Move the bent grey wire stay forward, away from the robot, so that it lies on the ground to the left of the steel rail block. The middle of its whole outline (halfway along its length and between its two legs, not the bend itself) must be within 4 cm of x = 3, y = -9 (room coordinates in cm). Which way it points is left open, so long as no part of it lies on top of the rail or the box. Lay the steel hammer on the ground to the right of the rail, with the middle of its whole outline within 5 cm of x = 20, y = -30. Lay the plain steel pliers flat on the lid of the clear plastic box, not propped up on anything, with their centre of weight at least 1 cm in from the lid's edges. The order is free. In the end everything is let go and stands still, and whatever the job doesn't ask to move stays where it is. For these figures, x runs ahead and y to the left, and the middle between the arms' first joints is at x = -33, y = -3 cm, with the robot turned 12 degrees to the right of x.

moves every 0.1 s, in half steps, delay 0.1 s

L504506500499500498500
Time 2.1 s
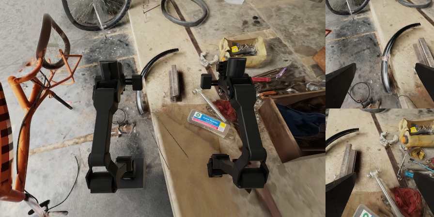C561 R560651378501566575600498500086 L455648374500560580600499502087

L515520499494500494500
L528542494490496490500
L542562489483494484500
L551580482479492482500
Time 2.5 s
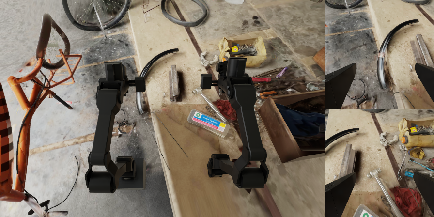C561 R560651378501566575600498500086 L459653373502564577600494503086

L561592474476490481500
L566604462472488481500
L565608452469484485500
L559612441468482487500
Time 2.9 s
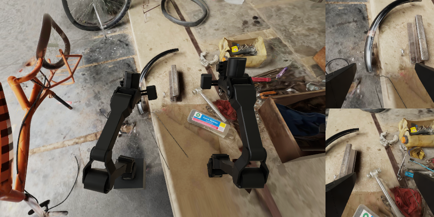C561 R560651378501566575600498500086 L471672367505576564598483512086

L552612431471482493500
L543606424475482495500
L534600420477480499500
L522592422479480502500
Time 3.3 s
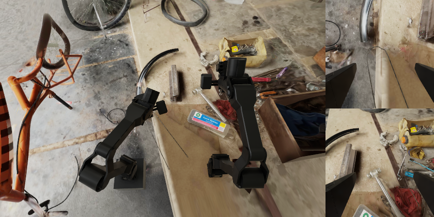C561 R560651378501566575600498500086 L481694353502587548594483528086

L512580425483482507500
L502570431489484508500
L497558440492488506500
L492544452494490506500
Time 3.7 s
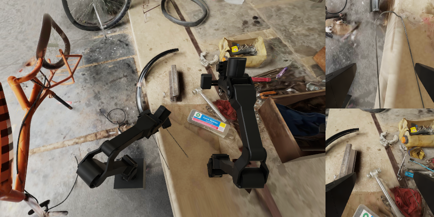C561 R560651378501566575600498500086 L483710338492592538591490541086

L493530465497492506500
L496518480500496504500
L498506492
hold
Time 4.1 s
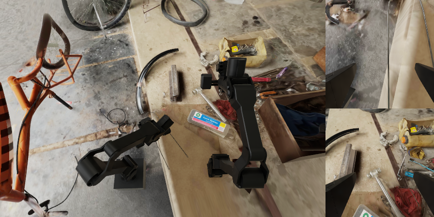C561 R560651378501566575600498500086 L482715332487592536589494545086

hold
hold
hold
L504502498494500497460
L505502497487500493460
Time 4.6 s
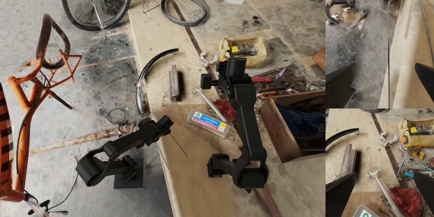C561 R560651378501566575600498500086 L481715332488592536589494545079

L511504494478500489460
L511506492473500487473
L513506491469502485495
L513506491469502485500
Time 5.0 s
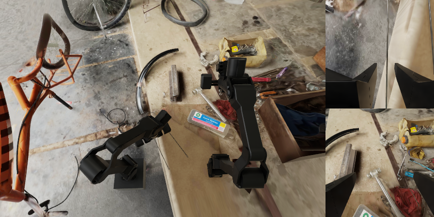C561 R560651378501566575600498500086 L483716330495598521588495547023

L511510492477500487500
L509512495484500491500
L507512496487500493500
L505510497490500494500
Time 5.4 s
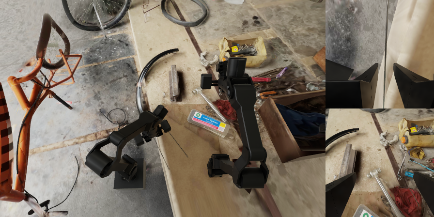C561 R560651378501566575600498500086 L485718329502600506588495547022

L504508498494500497500
L503506501
L503508501
L500510500
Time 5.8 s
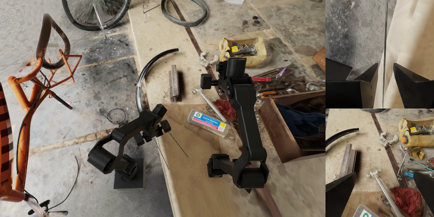C561 R560651378501566575600498500086 L486720329505600502588495547022

L500510500
L500510500
L500510500
L500510500
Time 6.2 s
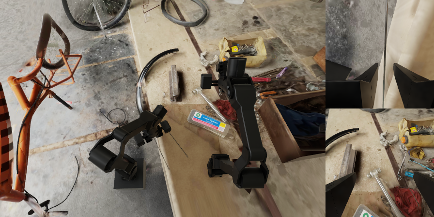C561 R560651378501566575600498500086 L486722329505600503588495547022

L500510500
L503508501
L503508501
L502510499
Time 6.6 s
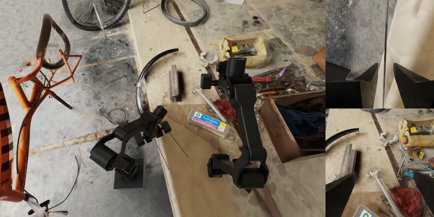C561 R560651378501566575600498500086 L486724329505600503588495547022

L499508498
L499504498
L499504498
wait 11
L499506498
L499510498
L499510498498500501478
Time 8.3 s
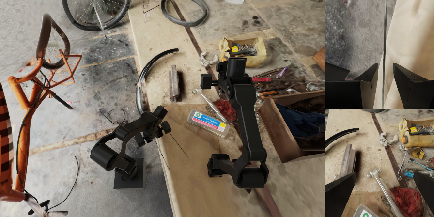C561 R560651378501566575600498500086 L486724329505600503588494547022

L499508498498500501479
L495506496499500503493
L494504497
L492506493
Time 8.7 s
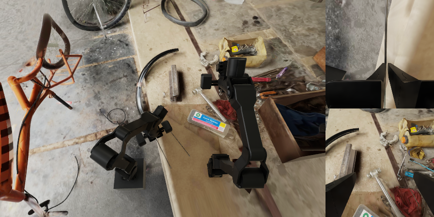C561 R560651378501566575600498500086 L488724330508600504588491546002

L493506495
L493494495
L492482498
L493474499
L499480503
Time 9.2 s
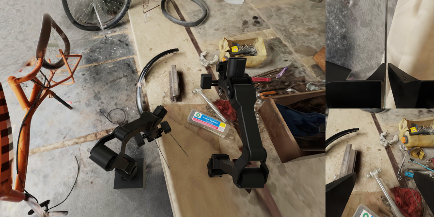C561 R560651378501566575600498500086 L486722329504600502588495547002

L500480504
L500474504
L502476504
L501488502
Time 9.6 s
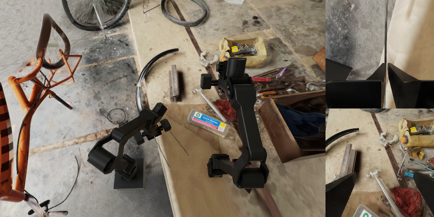C561 R560651378501566575600498500086 L486718330505600503588495547002

hold
hold
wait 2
L503496510
L507492535500502500499
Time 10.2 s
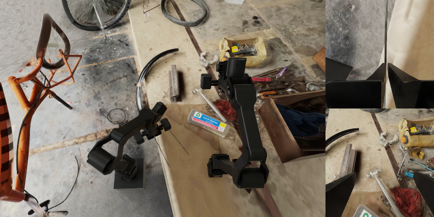C561 R560651378501566575600498500086 L486717330505600503588495547002

L513486566500506500499
L513486595501508502499
L510490615501510502499
L501500624501510502499
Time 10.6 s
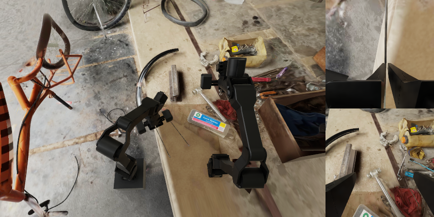C561 R560651378501566575600498500086 L488715345504600503590495543002

L493506622502510499499
L486514610502510499499
L485514585501508502499
L489512551
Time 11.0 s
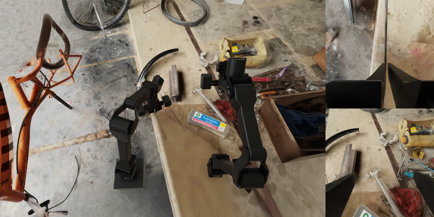C561 R560651378501566575600498500086 L486717368505600503593494537002

L495506521
L498502505
hold
hold
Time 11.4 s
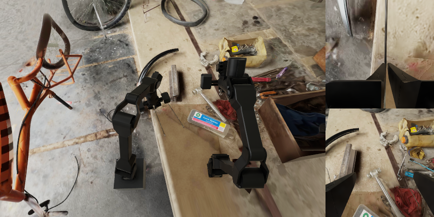C561 R560651378501566575600498500086 L485718372504600503593495536002

hold
L504510498
L504518500
L506518499499502498499
L504516500
L504516500
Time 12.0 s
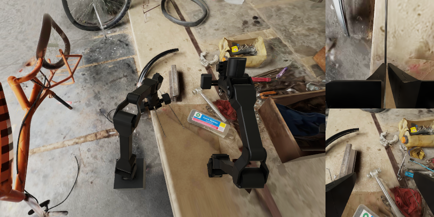C561 R560651378501566575600498500086 L486721372504600503593495535002

L503516501
L503512501
L503506501500500500519
L502504499500500500519
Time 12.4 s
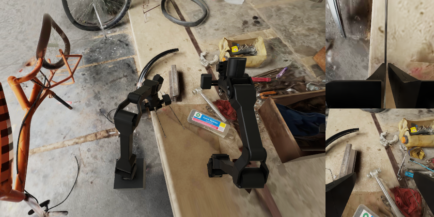C561 R560651378501566575600498500086 L487723372505600503594495535004

L500502500500500500516
L502502499
hold
hold
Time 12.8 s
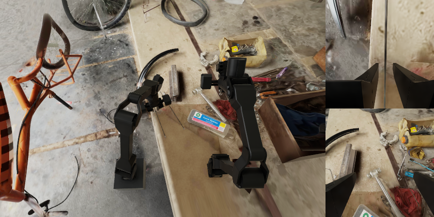C561 R560651378501566575600498500086 L487723372504600503594495535021

hold
L499488498
L499476498
L500480500
L497480499
L497476499
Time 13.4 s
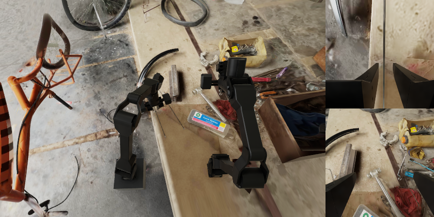C561 R560651378501566575600498500086 L487720372505600503594495535021

L498482501
L498492501
hold
hold
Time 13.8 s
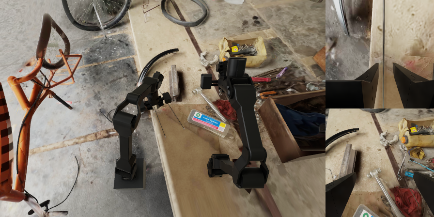C561 R560651378501566575600498500086 L487718372505600503594495535021

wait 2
L496488505504500500500
L486460517514506497500
L470422532529510496500
L451384540546516496500
L434356538556518499500
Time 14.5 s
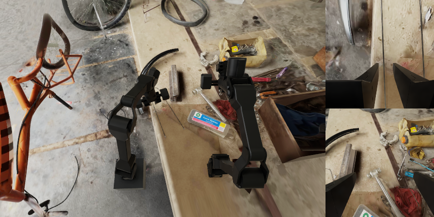C561 R560651378501566575600498500086 L483707377508598516595487529021

L422338528562520505500
L417328510564518513500
L416330488563514521500
L421342472561512524500
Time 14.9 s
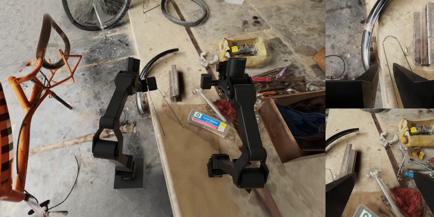C561 R560651378501566575600498500086 L468674381508583555598484510021

L431366464552508524500
L450400466538504520500
L471440475521502514500
L489476488507500505500
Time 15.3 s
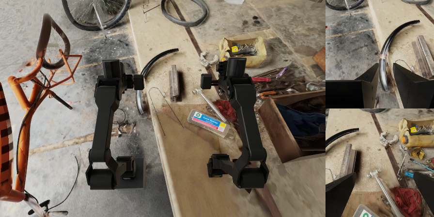C561 R560651378501566575600498500086 L456649375501562578600497501021

L498496496
hold
hold
hold
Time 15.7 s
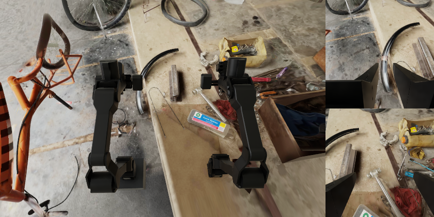C561 R560651378501566575600498500086 L455648374500561579600499501021

R501512506496496497500
R502546521490488494500
R504590537480478488500
R507630542472468486500
R509656538468460487500
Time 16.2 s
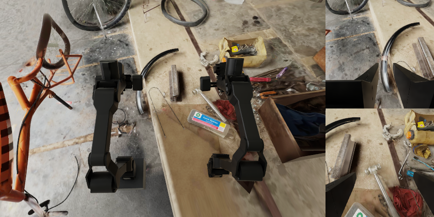C561 R560664383497573569599494511086 L455648374500561579600499501021

R511664526468456492500
R511660512472458495500
R508642498477462499500
R504610491483470502500
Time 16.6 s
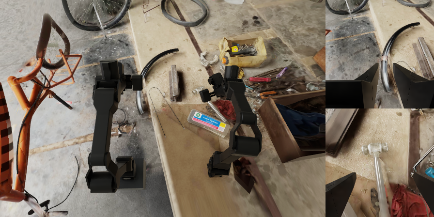C561 R562696386484586549592494540086 L455648374500561579600499501021

R502566490492480502500
R500526496498492501500
R500504500
hold
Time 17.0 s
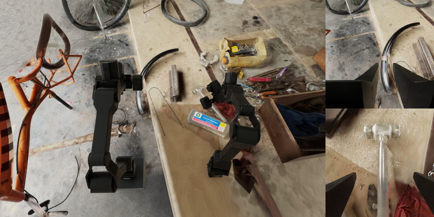C561 R562708384478588542586498550086 L455648374500561579600499501021

hold
hold
R497510504500500500460
R495518507500500500460
R495520507500500500474
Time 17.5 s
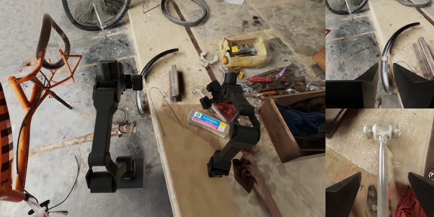C561 R562709385478588543586498551060 L455648374500561579600499501021

R497518506500500500495
R497516506500500500509
R497514506
R497512504
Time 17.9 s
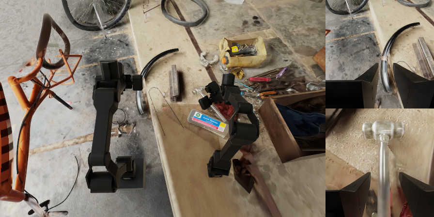C561 R561713386477588542586498551043 L455648374500561579600499501021

R497510504
R497510504
R498510505
R498508505
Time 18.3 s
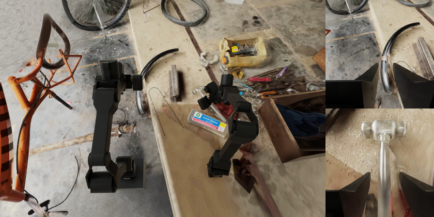C561 R561715387477588542586498551043 L455648374500561579600499501021

R497508504
R497506504
R499508503
R500508504
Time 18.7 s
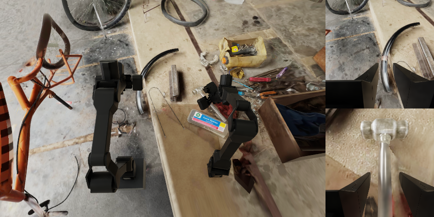C561 R560716388477588542586498551043 L455648374500561579600499501021

R497510504
R497508504
R498506505
R498508505
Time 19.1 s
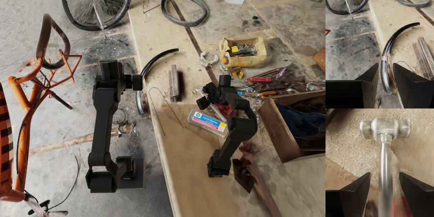C561 R560718389477588542586498551043 L455648374500561579600499501021

R498508505
R499504503
hold
hold
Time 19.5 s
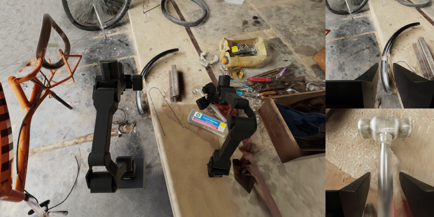C561 R560719389477588542586498551043 L455648374500561579600499501021

hold
R500500500500500500460
R500500500500500500460
R500500500500500500472
R502500499500500500484
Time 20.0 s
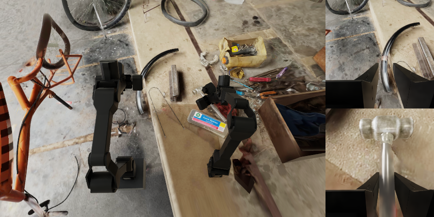C561 R559719389477588542586498551017 L455648374500561579600499501021

R500500500500500500485
R500500500500500500485
R501488502
R499476503
R498466505
R499464507
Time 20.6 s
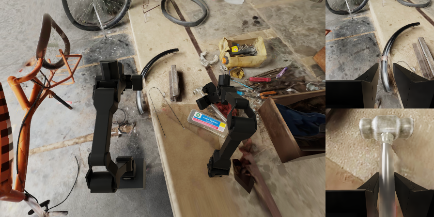C561 R560718388478589540586499551017 L455648374500561579600499501021

R499464507
R499466507
R498464508
R498464508
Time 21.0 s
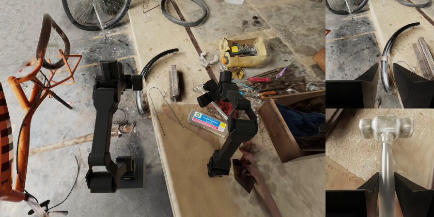C561 R560712389478589541586498551017 L455648374500561579600499501021

R498476505
R500488504
R500492504
R498492505
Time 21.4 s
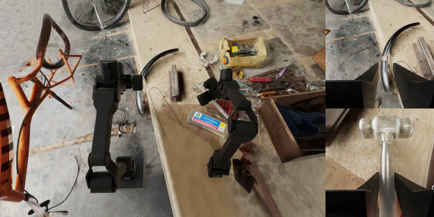C561 R559709390478589541586498551017 L455648374500561579600499501021

R498492505
R500492504
R499494503
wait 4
R499498507
R497496524500504500490
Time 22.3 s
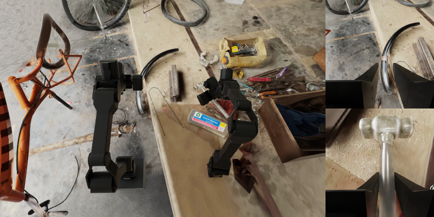C561 R560709390478588542586498551017 L455648374500561579600499501021

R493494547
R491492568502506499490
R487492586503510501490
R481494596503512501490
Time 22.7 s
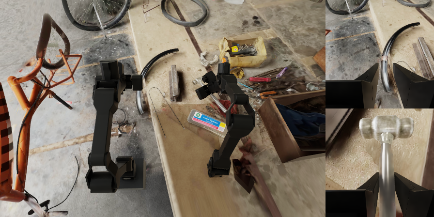C561 R558707401479588543588497548016 L455648374500561579600499501021

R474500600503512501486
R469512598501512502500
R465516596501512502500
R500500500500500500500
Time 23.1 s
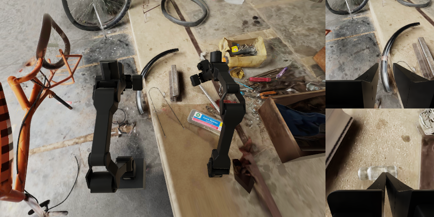C561 R553706422482586548592497540000 L455648374500561579600499501021

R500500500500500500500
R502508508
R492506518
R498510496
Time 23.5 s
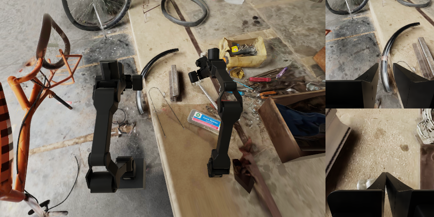C561 R551705425482585550592497539000 L455648374500561579600499501021

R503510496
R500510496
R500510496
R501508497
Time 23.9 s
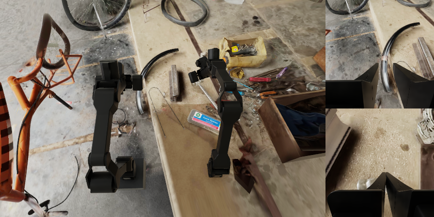C561 R552706425482585549592497539000 L455648374500561579600499501021

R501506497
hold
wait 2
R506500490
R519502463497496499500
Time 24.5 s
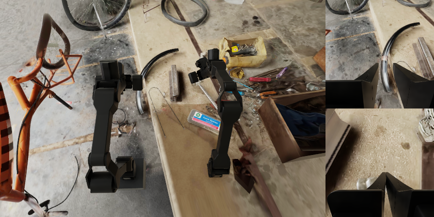C561 R552707424482586548592497539000 L455648374500561579600499501021

R532504428495494498500
R537508403495492498500
R535510395495492498500
R527514406496492500500
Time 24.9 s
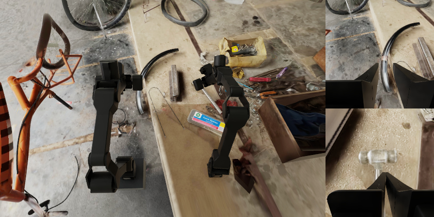C561 R558707409481587545590497543000 L455648374500561579600499501021

R516510437
R504504473
R500498496
hold
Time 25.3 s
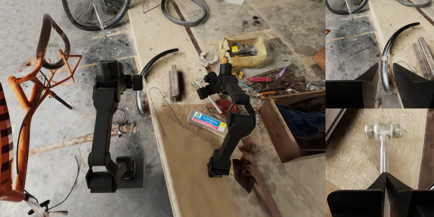C561 R561708399480588543589498545000 L455648374500561579600499501021

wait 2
R498508505499500498540
R498514508499500498540
R498518508500500500536
R497518506500500500514
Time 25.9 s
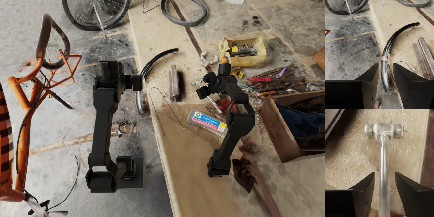C561 R560710400480588543589498546038 L455648374500561579600499501021

R498516505
R498516505
R500514504
R497510504
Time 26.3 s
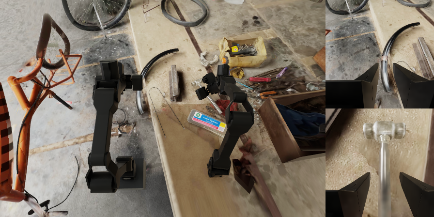C561 R560713401480588543589497546044 L455648374500561579600499501021

R497510504
R497510504
R497510504
R499510503
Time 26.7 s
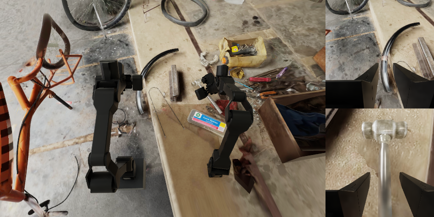C561 R559715402480588543589497546044 L455648374500561579600499501021

R498510505
R497510504
R498508505
R498508505
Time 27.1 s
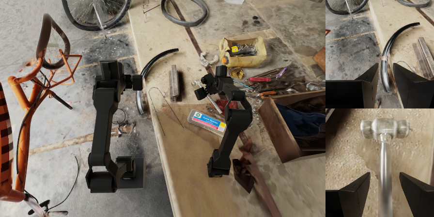C561 R559716403480588543589498546044 L455648374500561579600499501021

R500508504
R497508504
R497508504
R497506504
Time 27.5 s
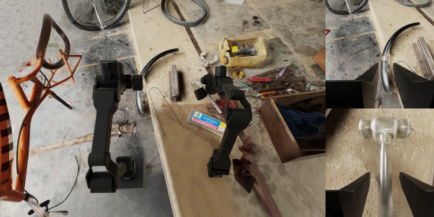C561 R559718404480588543589497546044 L455648374500561579600499501021

hold
hold
hold
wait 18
R500500500502502499460
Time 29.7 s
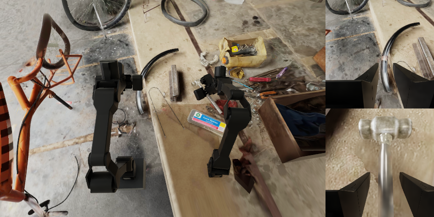C561 R559719404480588543589498546044 L455648374500561579600499501021

R500498500502502499460
R499500498500500500471
R500500500500500500485
R501500502500500500485
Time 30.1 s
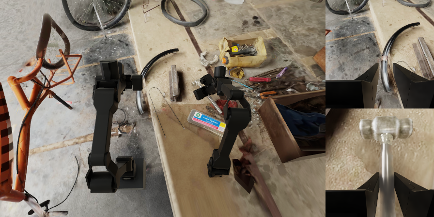C561 R558719404481588544589497545017 L455648374500561579600499501021

R500500500500500500485
R501488502
R499478503
R499468503
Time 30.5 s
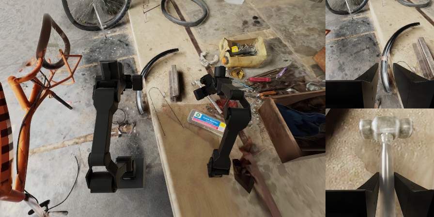C561 R558718403481588543589498545017 L455648374500561579600499501021

R498466505
R499464507
R499464507
R499462507
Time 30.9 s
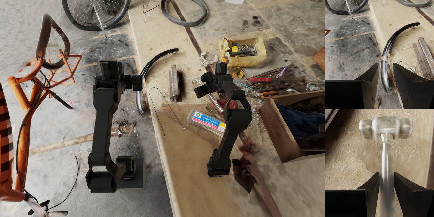C561 R559713404481589542589498545017 L455648374500561579600499501021

R498464505
R498476505
R498488505
R500492504
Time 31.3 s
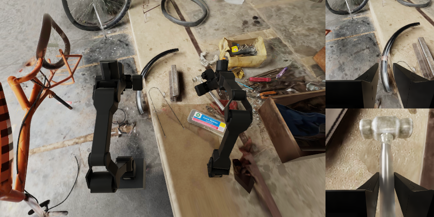C561 R559709404481589542589498545017 L455648374500561579600499501021

R499494503
R499494503
R499496503
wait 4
R498498505
R495496525501502502490
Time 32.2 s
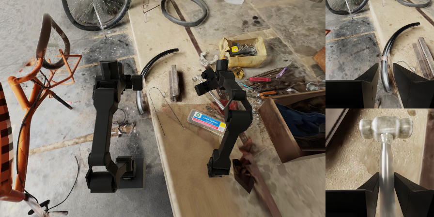C561 R558708405481588543589497545017 L455648374500561579600499501021

R486498551503506501490
R481500569503508501490
R474502582503510501490
R467504590504510503490
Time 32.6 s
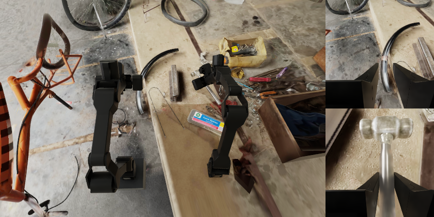C561 R555708416482587545591497542017 L455648374500561579600499501021

R460508590505510502490
R457512584505510502490
R458514575504510503490
R463516558505510504490
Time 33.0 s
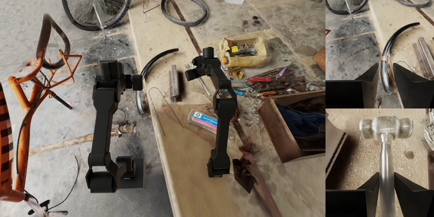C561 R547710433484586549594497535017 L455648374500561579600499501021

R471512543504508503490
R485510526
R494504510
hold
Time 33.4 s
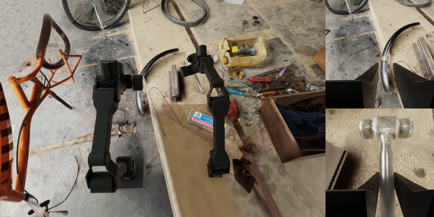C561 R542713441485585551595498531017 L455648374500561579600499501021

hold
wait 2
R500512500
R499522503
R501526502
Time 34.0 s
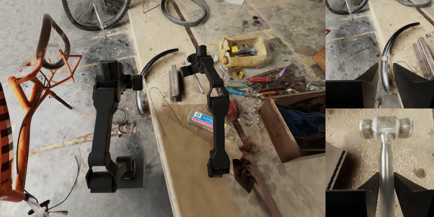C561 R542714441485585551595498531017 L455648374500561579600499501021

R501524502
R498524501497500499490
R501526502
R501512502500500500527
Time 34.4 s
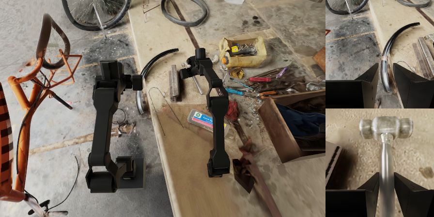C561 R542719441486585550595498531016 L455648374500561579600499501021

R500506500500500500527
R499506498498500501524
R500510496
R500512496
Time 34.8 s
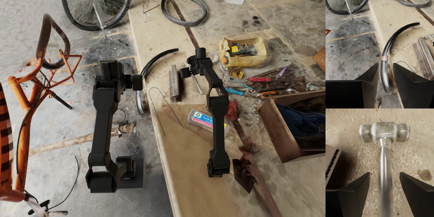C561 R542718442485584552595498531044 L455648374500561579600499501021

R500512496
R499508498
R499504498
R502492492
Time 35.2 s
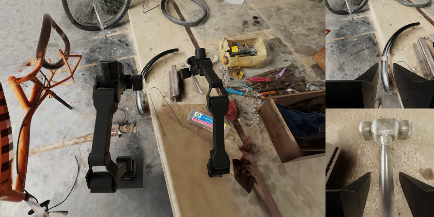C561 R542719442485585551595498531043 L455648374500561579600499501021

R504482486
R505476484
R504478486
R504482486
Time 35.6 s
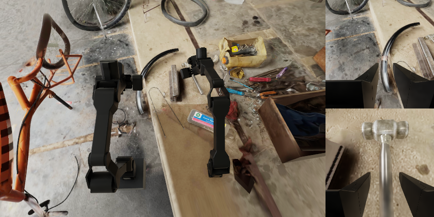C561 R543716439485585551595498531043 L455648374500561579600499501021

R503480485
R505476484
R504478486
R502490492
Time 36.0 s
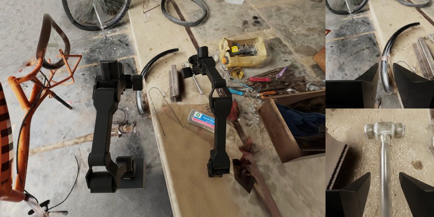C561 R544711437485585551595498531043 L455648374500561579600499501021

hold
hold
hold
hold
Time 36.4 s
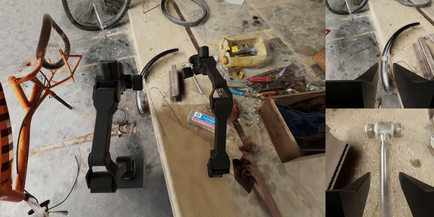C561 R544711436485585551595498531043 L455648374500561579600499501021

R506498490498498496500
R526498455489494488500
R550498407479486477500
R568496359469480471500
R573494327461474469500
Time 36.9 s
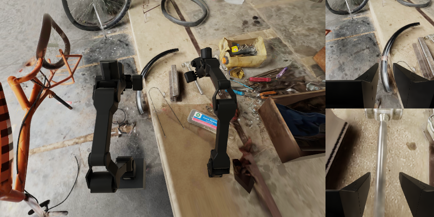C561 R550710423491591541592492538043 L455648374500561579600499501021

R570494306457468471500
R560496300457466475500
R547498313460468481500
R535498350466476487500
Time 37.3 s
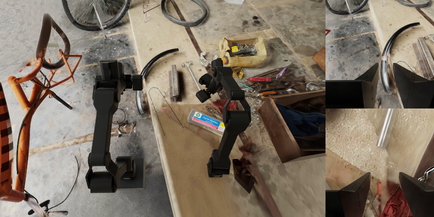C561 R564709384502599513580490559043 L455648374500561579600499501021

R519498408478484493500
R507500462492494498500
R501498493
hold
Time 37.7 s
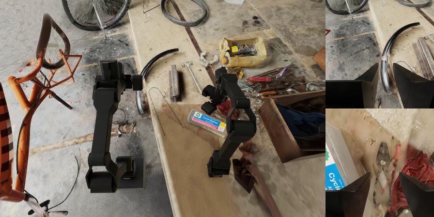C561 R567708368506600501574495568043 L455648374500561579600499501021

hold
hold
R499510503500500500495
R496520505500500500495
R496526505
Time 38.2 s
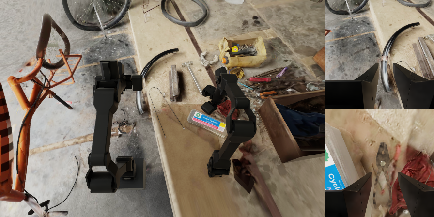C561 R567709368506600502574495568037 L455648374500561579600499501021

R497516504
R499514503
R499518503
R499520503
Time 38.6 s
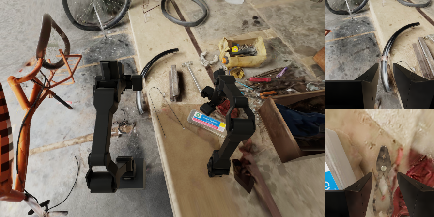C561 R566713369506600502573495568037 L455648374500561579600499501021

R498518501497500499500
R498516501
R500514500
R501512502
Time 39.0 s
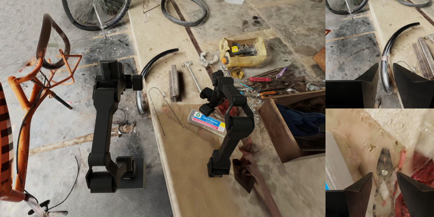C561 R566716369506600501573495568037 L455648374500561579600499501021

R501512502
R498510501
R499508498
R500506500
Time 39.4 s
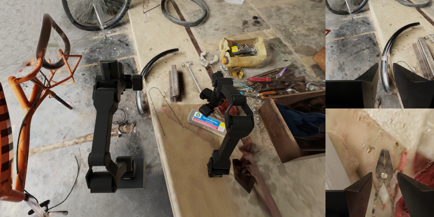C561 R566718369506600501574495568037 L455648374500561579600499501021

R500508500
R500510500
R500510500
R500510500
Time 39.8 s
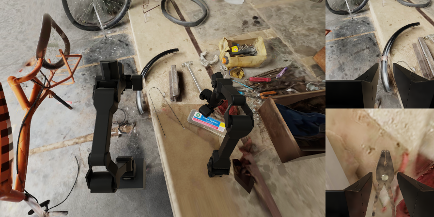C561 R566719369506600501574495568037 L455648374500561579600499501021

R502512499
R502510499
R500510500
R500510500
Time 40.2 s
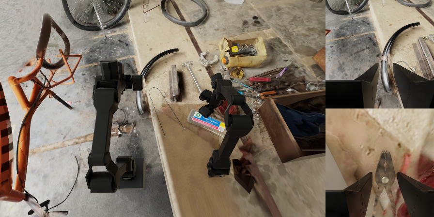C561 R566721369506600501574495567037 L455648374500561579600499501021

R500506500
hold
hold
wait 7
R500502500500500500463
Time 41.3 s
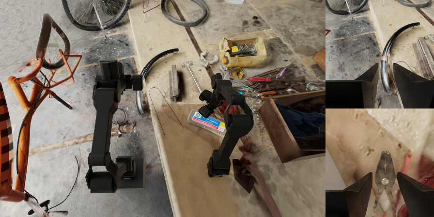C561 R566722369506600501574495567037 L455648374500561579600499501021

R500502500500500500463
R503498496499500498474
R503498496499500498475
R502498499502500499475
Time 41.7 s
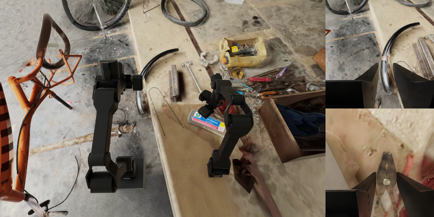C561 R566722369505600500573496568026 L455648374500561579600499501021

R500500500500500500476
R500488500
R500476500
R500468500
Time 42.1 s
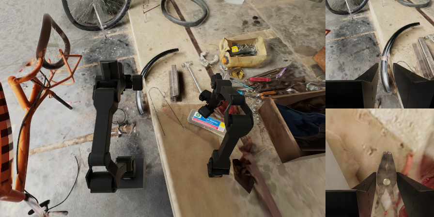C561 R566721369506600500573496568026 L455648374500561579600499501021

R499478503
R499478503501500497490
R500472500501500493490
R501466502502500490490
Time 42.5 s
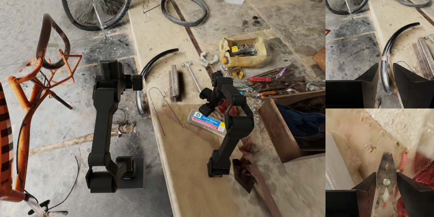C561 R566716369507600500573495568026 L455648374500561579600499501021

R503468501500500491490
R501468502500500491490
R501476502
R501476502499500494490
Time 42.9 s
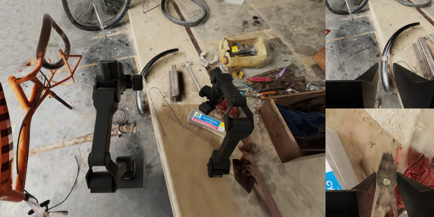C561 R566710369513599499573491568026 L455648374500561579600499501021

R501472502499500494490
R503468501500500491490
R502478499501500493490
R501490502
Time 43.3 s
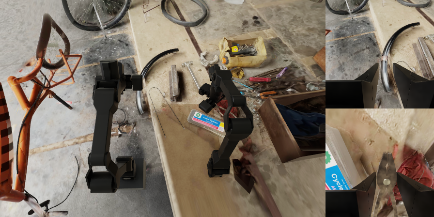C561 R566705369517599498572488568026 L455648374500561579600499501021

hold
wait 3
R471500484498490501490
R411506441494466501490
R375512402490448498490
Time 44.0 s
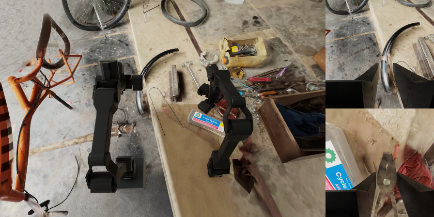C561 R562704366518598499568488572026 L455648374500561579600499501021

R401514408492456498490
R458508455496480500490
R494502489
hold
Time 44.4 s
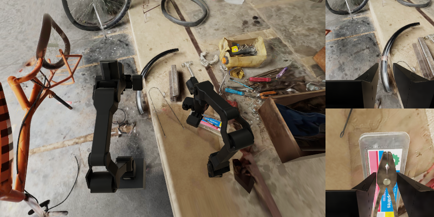C561 R546706352519598499550492586026 L455648374500561579600499501021

hold
hold
R500508500
R500516500
R501520497
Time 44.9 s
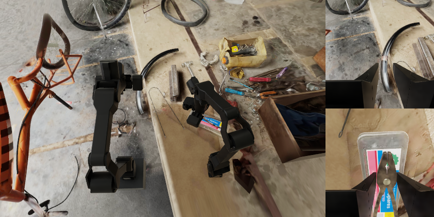C561 R546707352518598499550491586026 L455648374500561579600499501021

R499518498
R501516497502498499490
R502514499
R502508499500500500514
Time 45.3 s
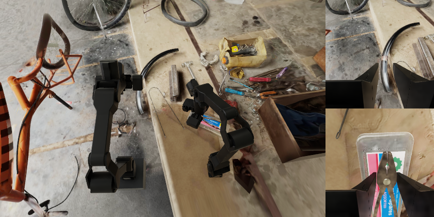C561 R546710352518598500549491586026 L455648374500561579600499501021

R500502500500500500514
R500500500500500500513
hold
hold
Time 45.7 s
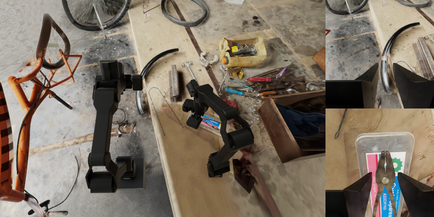C561 R546711352518598500549491586037 L455648374500561579600499501021

hold
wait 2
R497490499
R496478500
R496482500
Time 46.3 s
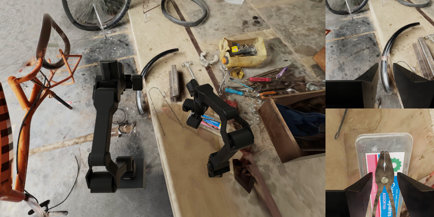C561 R546710352518598501549490587037 L455648374500561579600499501021

R497482499
R496476497
R498482501
R498494501
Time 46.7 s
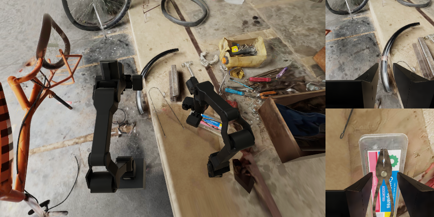C561 R546705352518598500549491587037 L455648374500561579600499501021

hold
hold
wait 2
R501496506504506503500
R501482520515518508500
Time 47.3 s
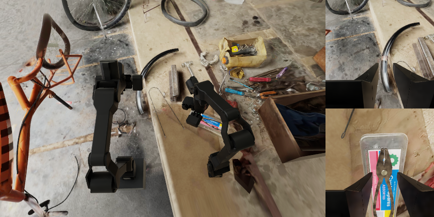C561 R545705352518598500549490586037 L455648374500561579600499501021

R507460542531534515500
R510434561545548524500
R519410569555558532500
R526390570561564538500
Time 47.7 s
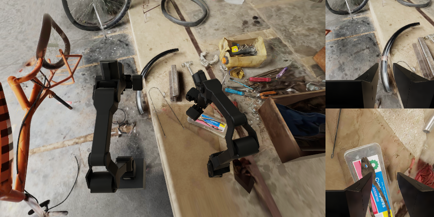C561 R547695362509598520572479567037 L455648374500561579600499501021

R534374563563564541500
R539364552563560541500
R540364537559552539500
R538378520551540536500
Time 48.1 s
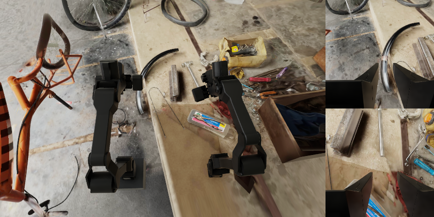C561 R554669376501582558597484520037 L455648374500561579600499501021

R530404509538528529500
R517440502523518517500
R507476501510508506500
R502496499
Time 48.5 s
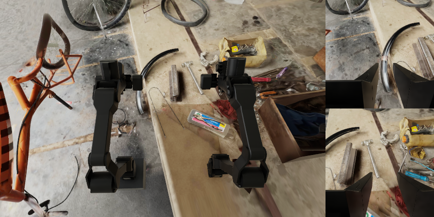C561 R559651378501566575600498500037 L455648374500561579600499501021

hold
hold
hold
hold
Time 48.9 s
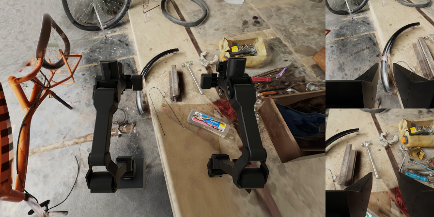C561 R560651378501565576600498499037 L455648374500561579600499501021

hold
hold
hold
hold
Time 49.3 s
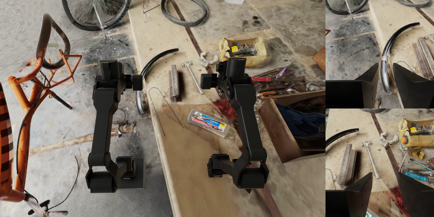C561 R560651378501565576600498499037 L455648374500561579600499501021

hold
hold
hold
hold
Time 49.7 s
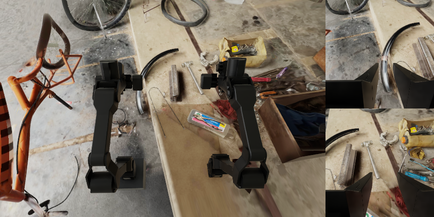C561 R560651378501565576600498500037 L455648374500561579600499501021

hold
hold
hold
hold
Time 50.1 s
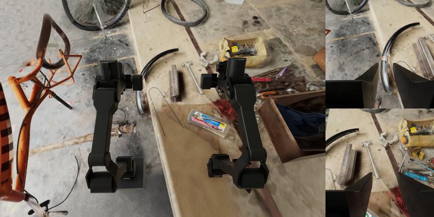C561 R560651378501565576600498500037 L455648374500561579600499501021

done
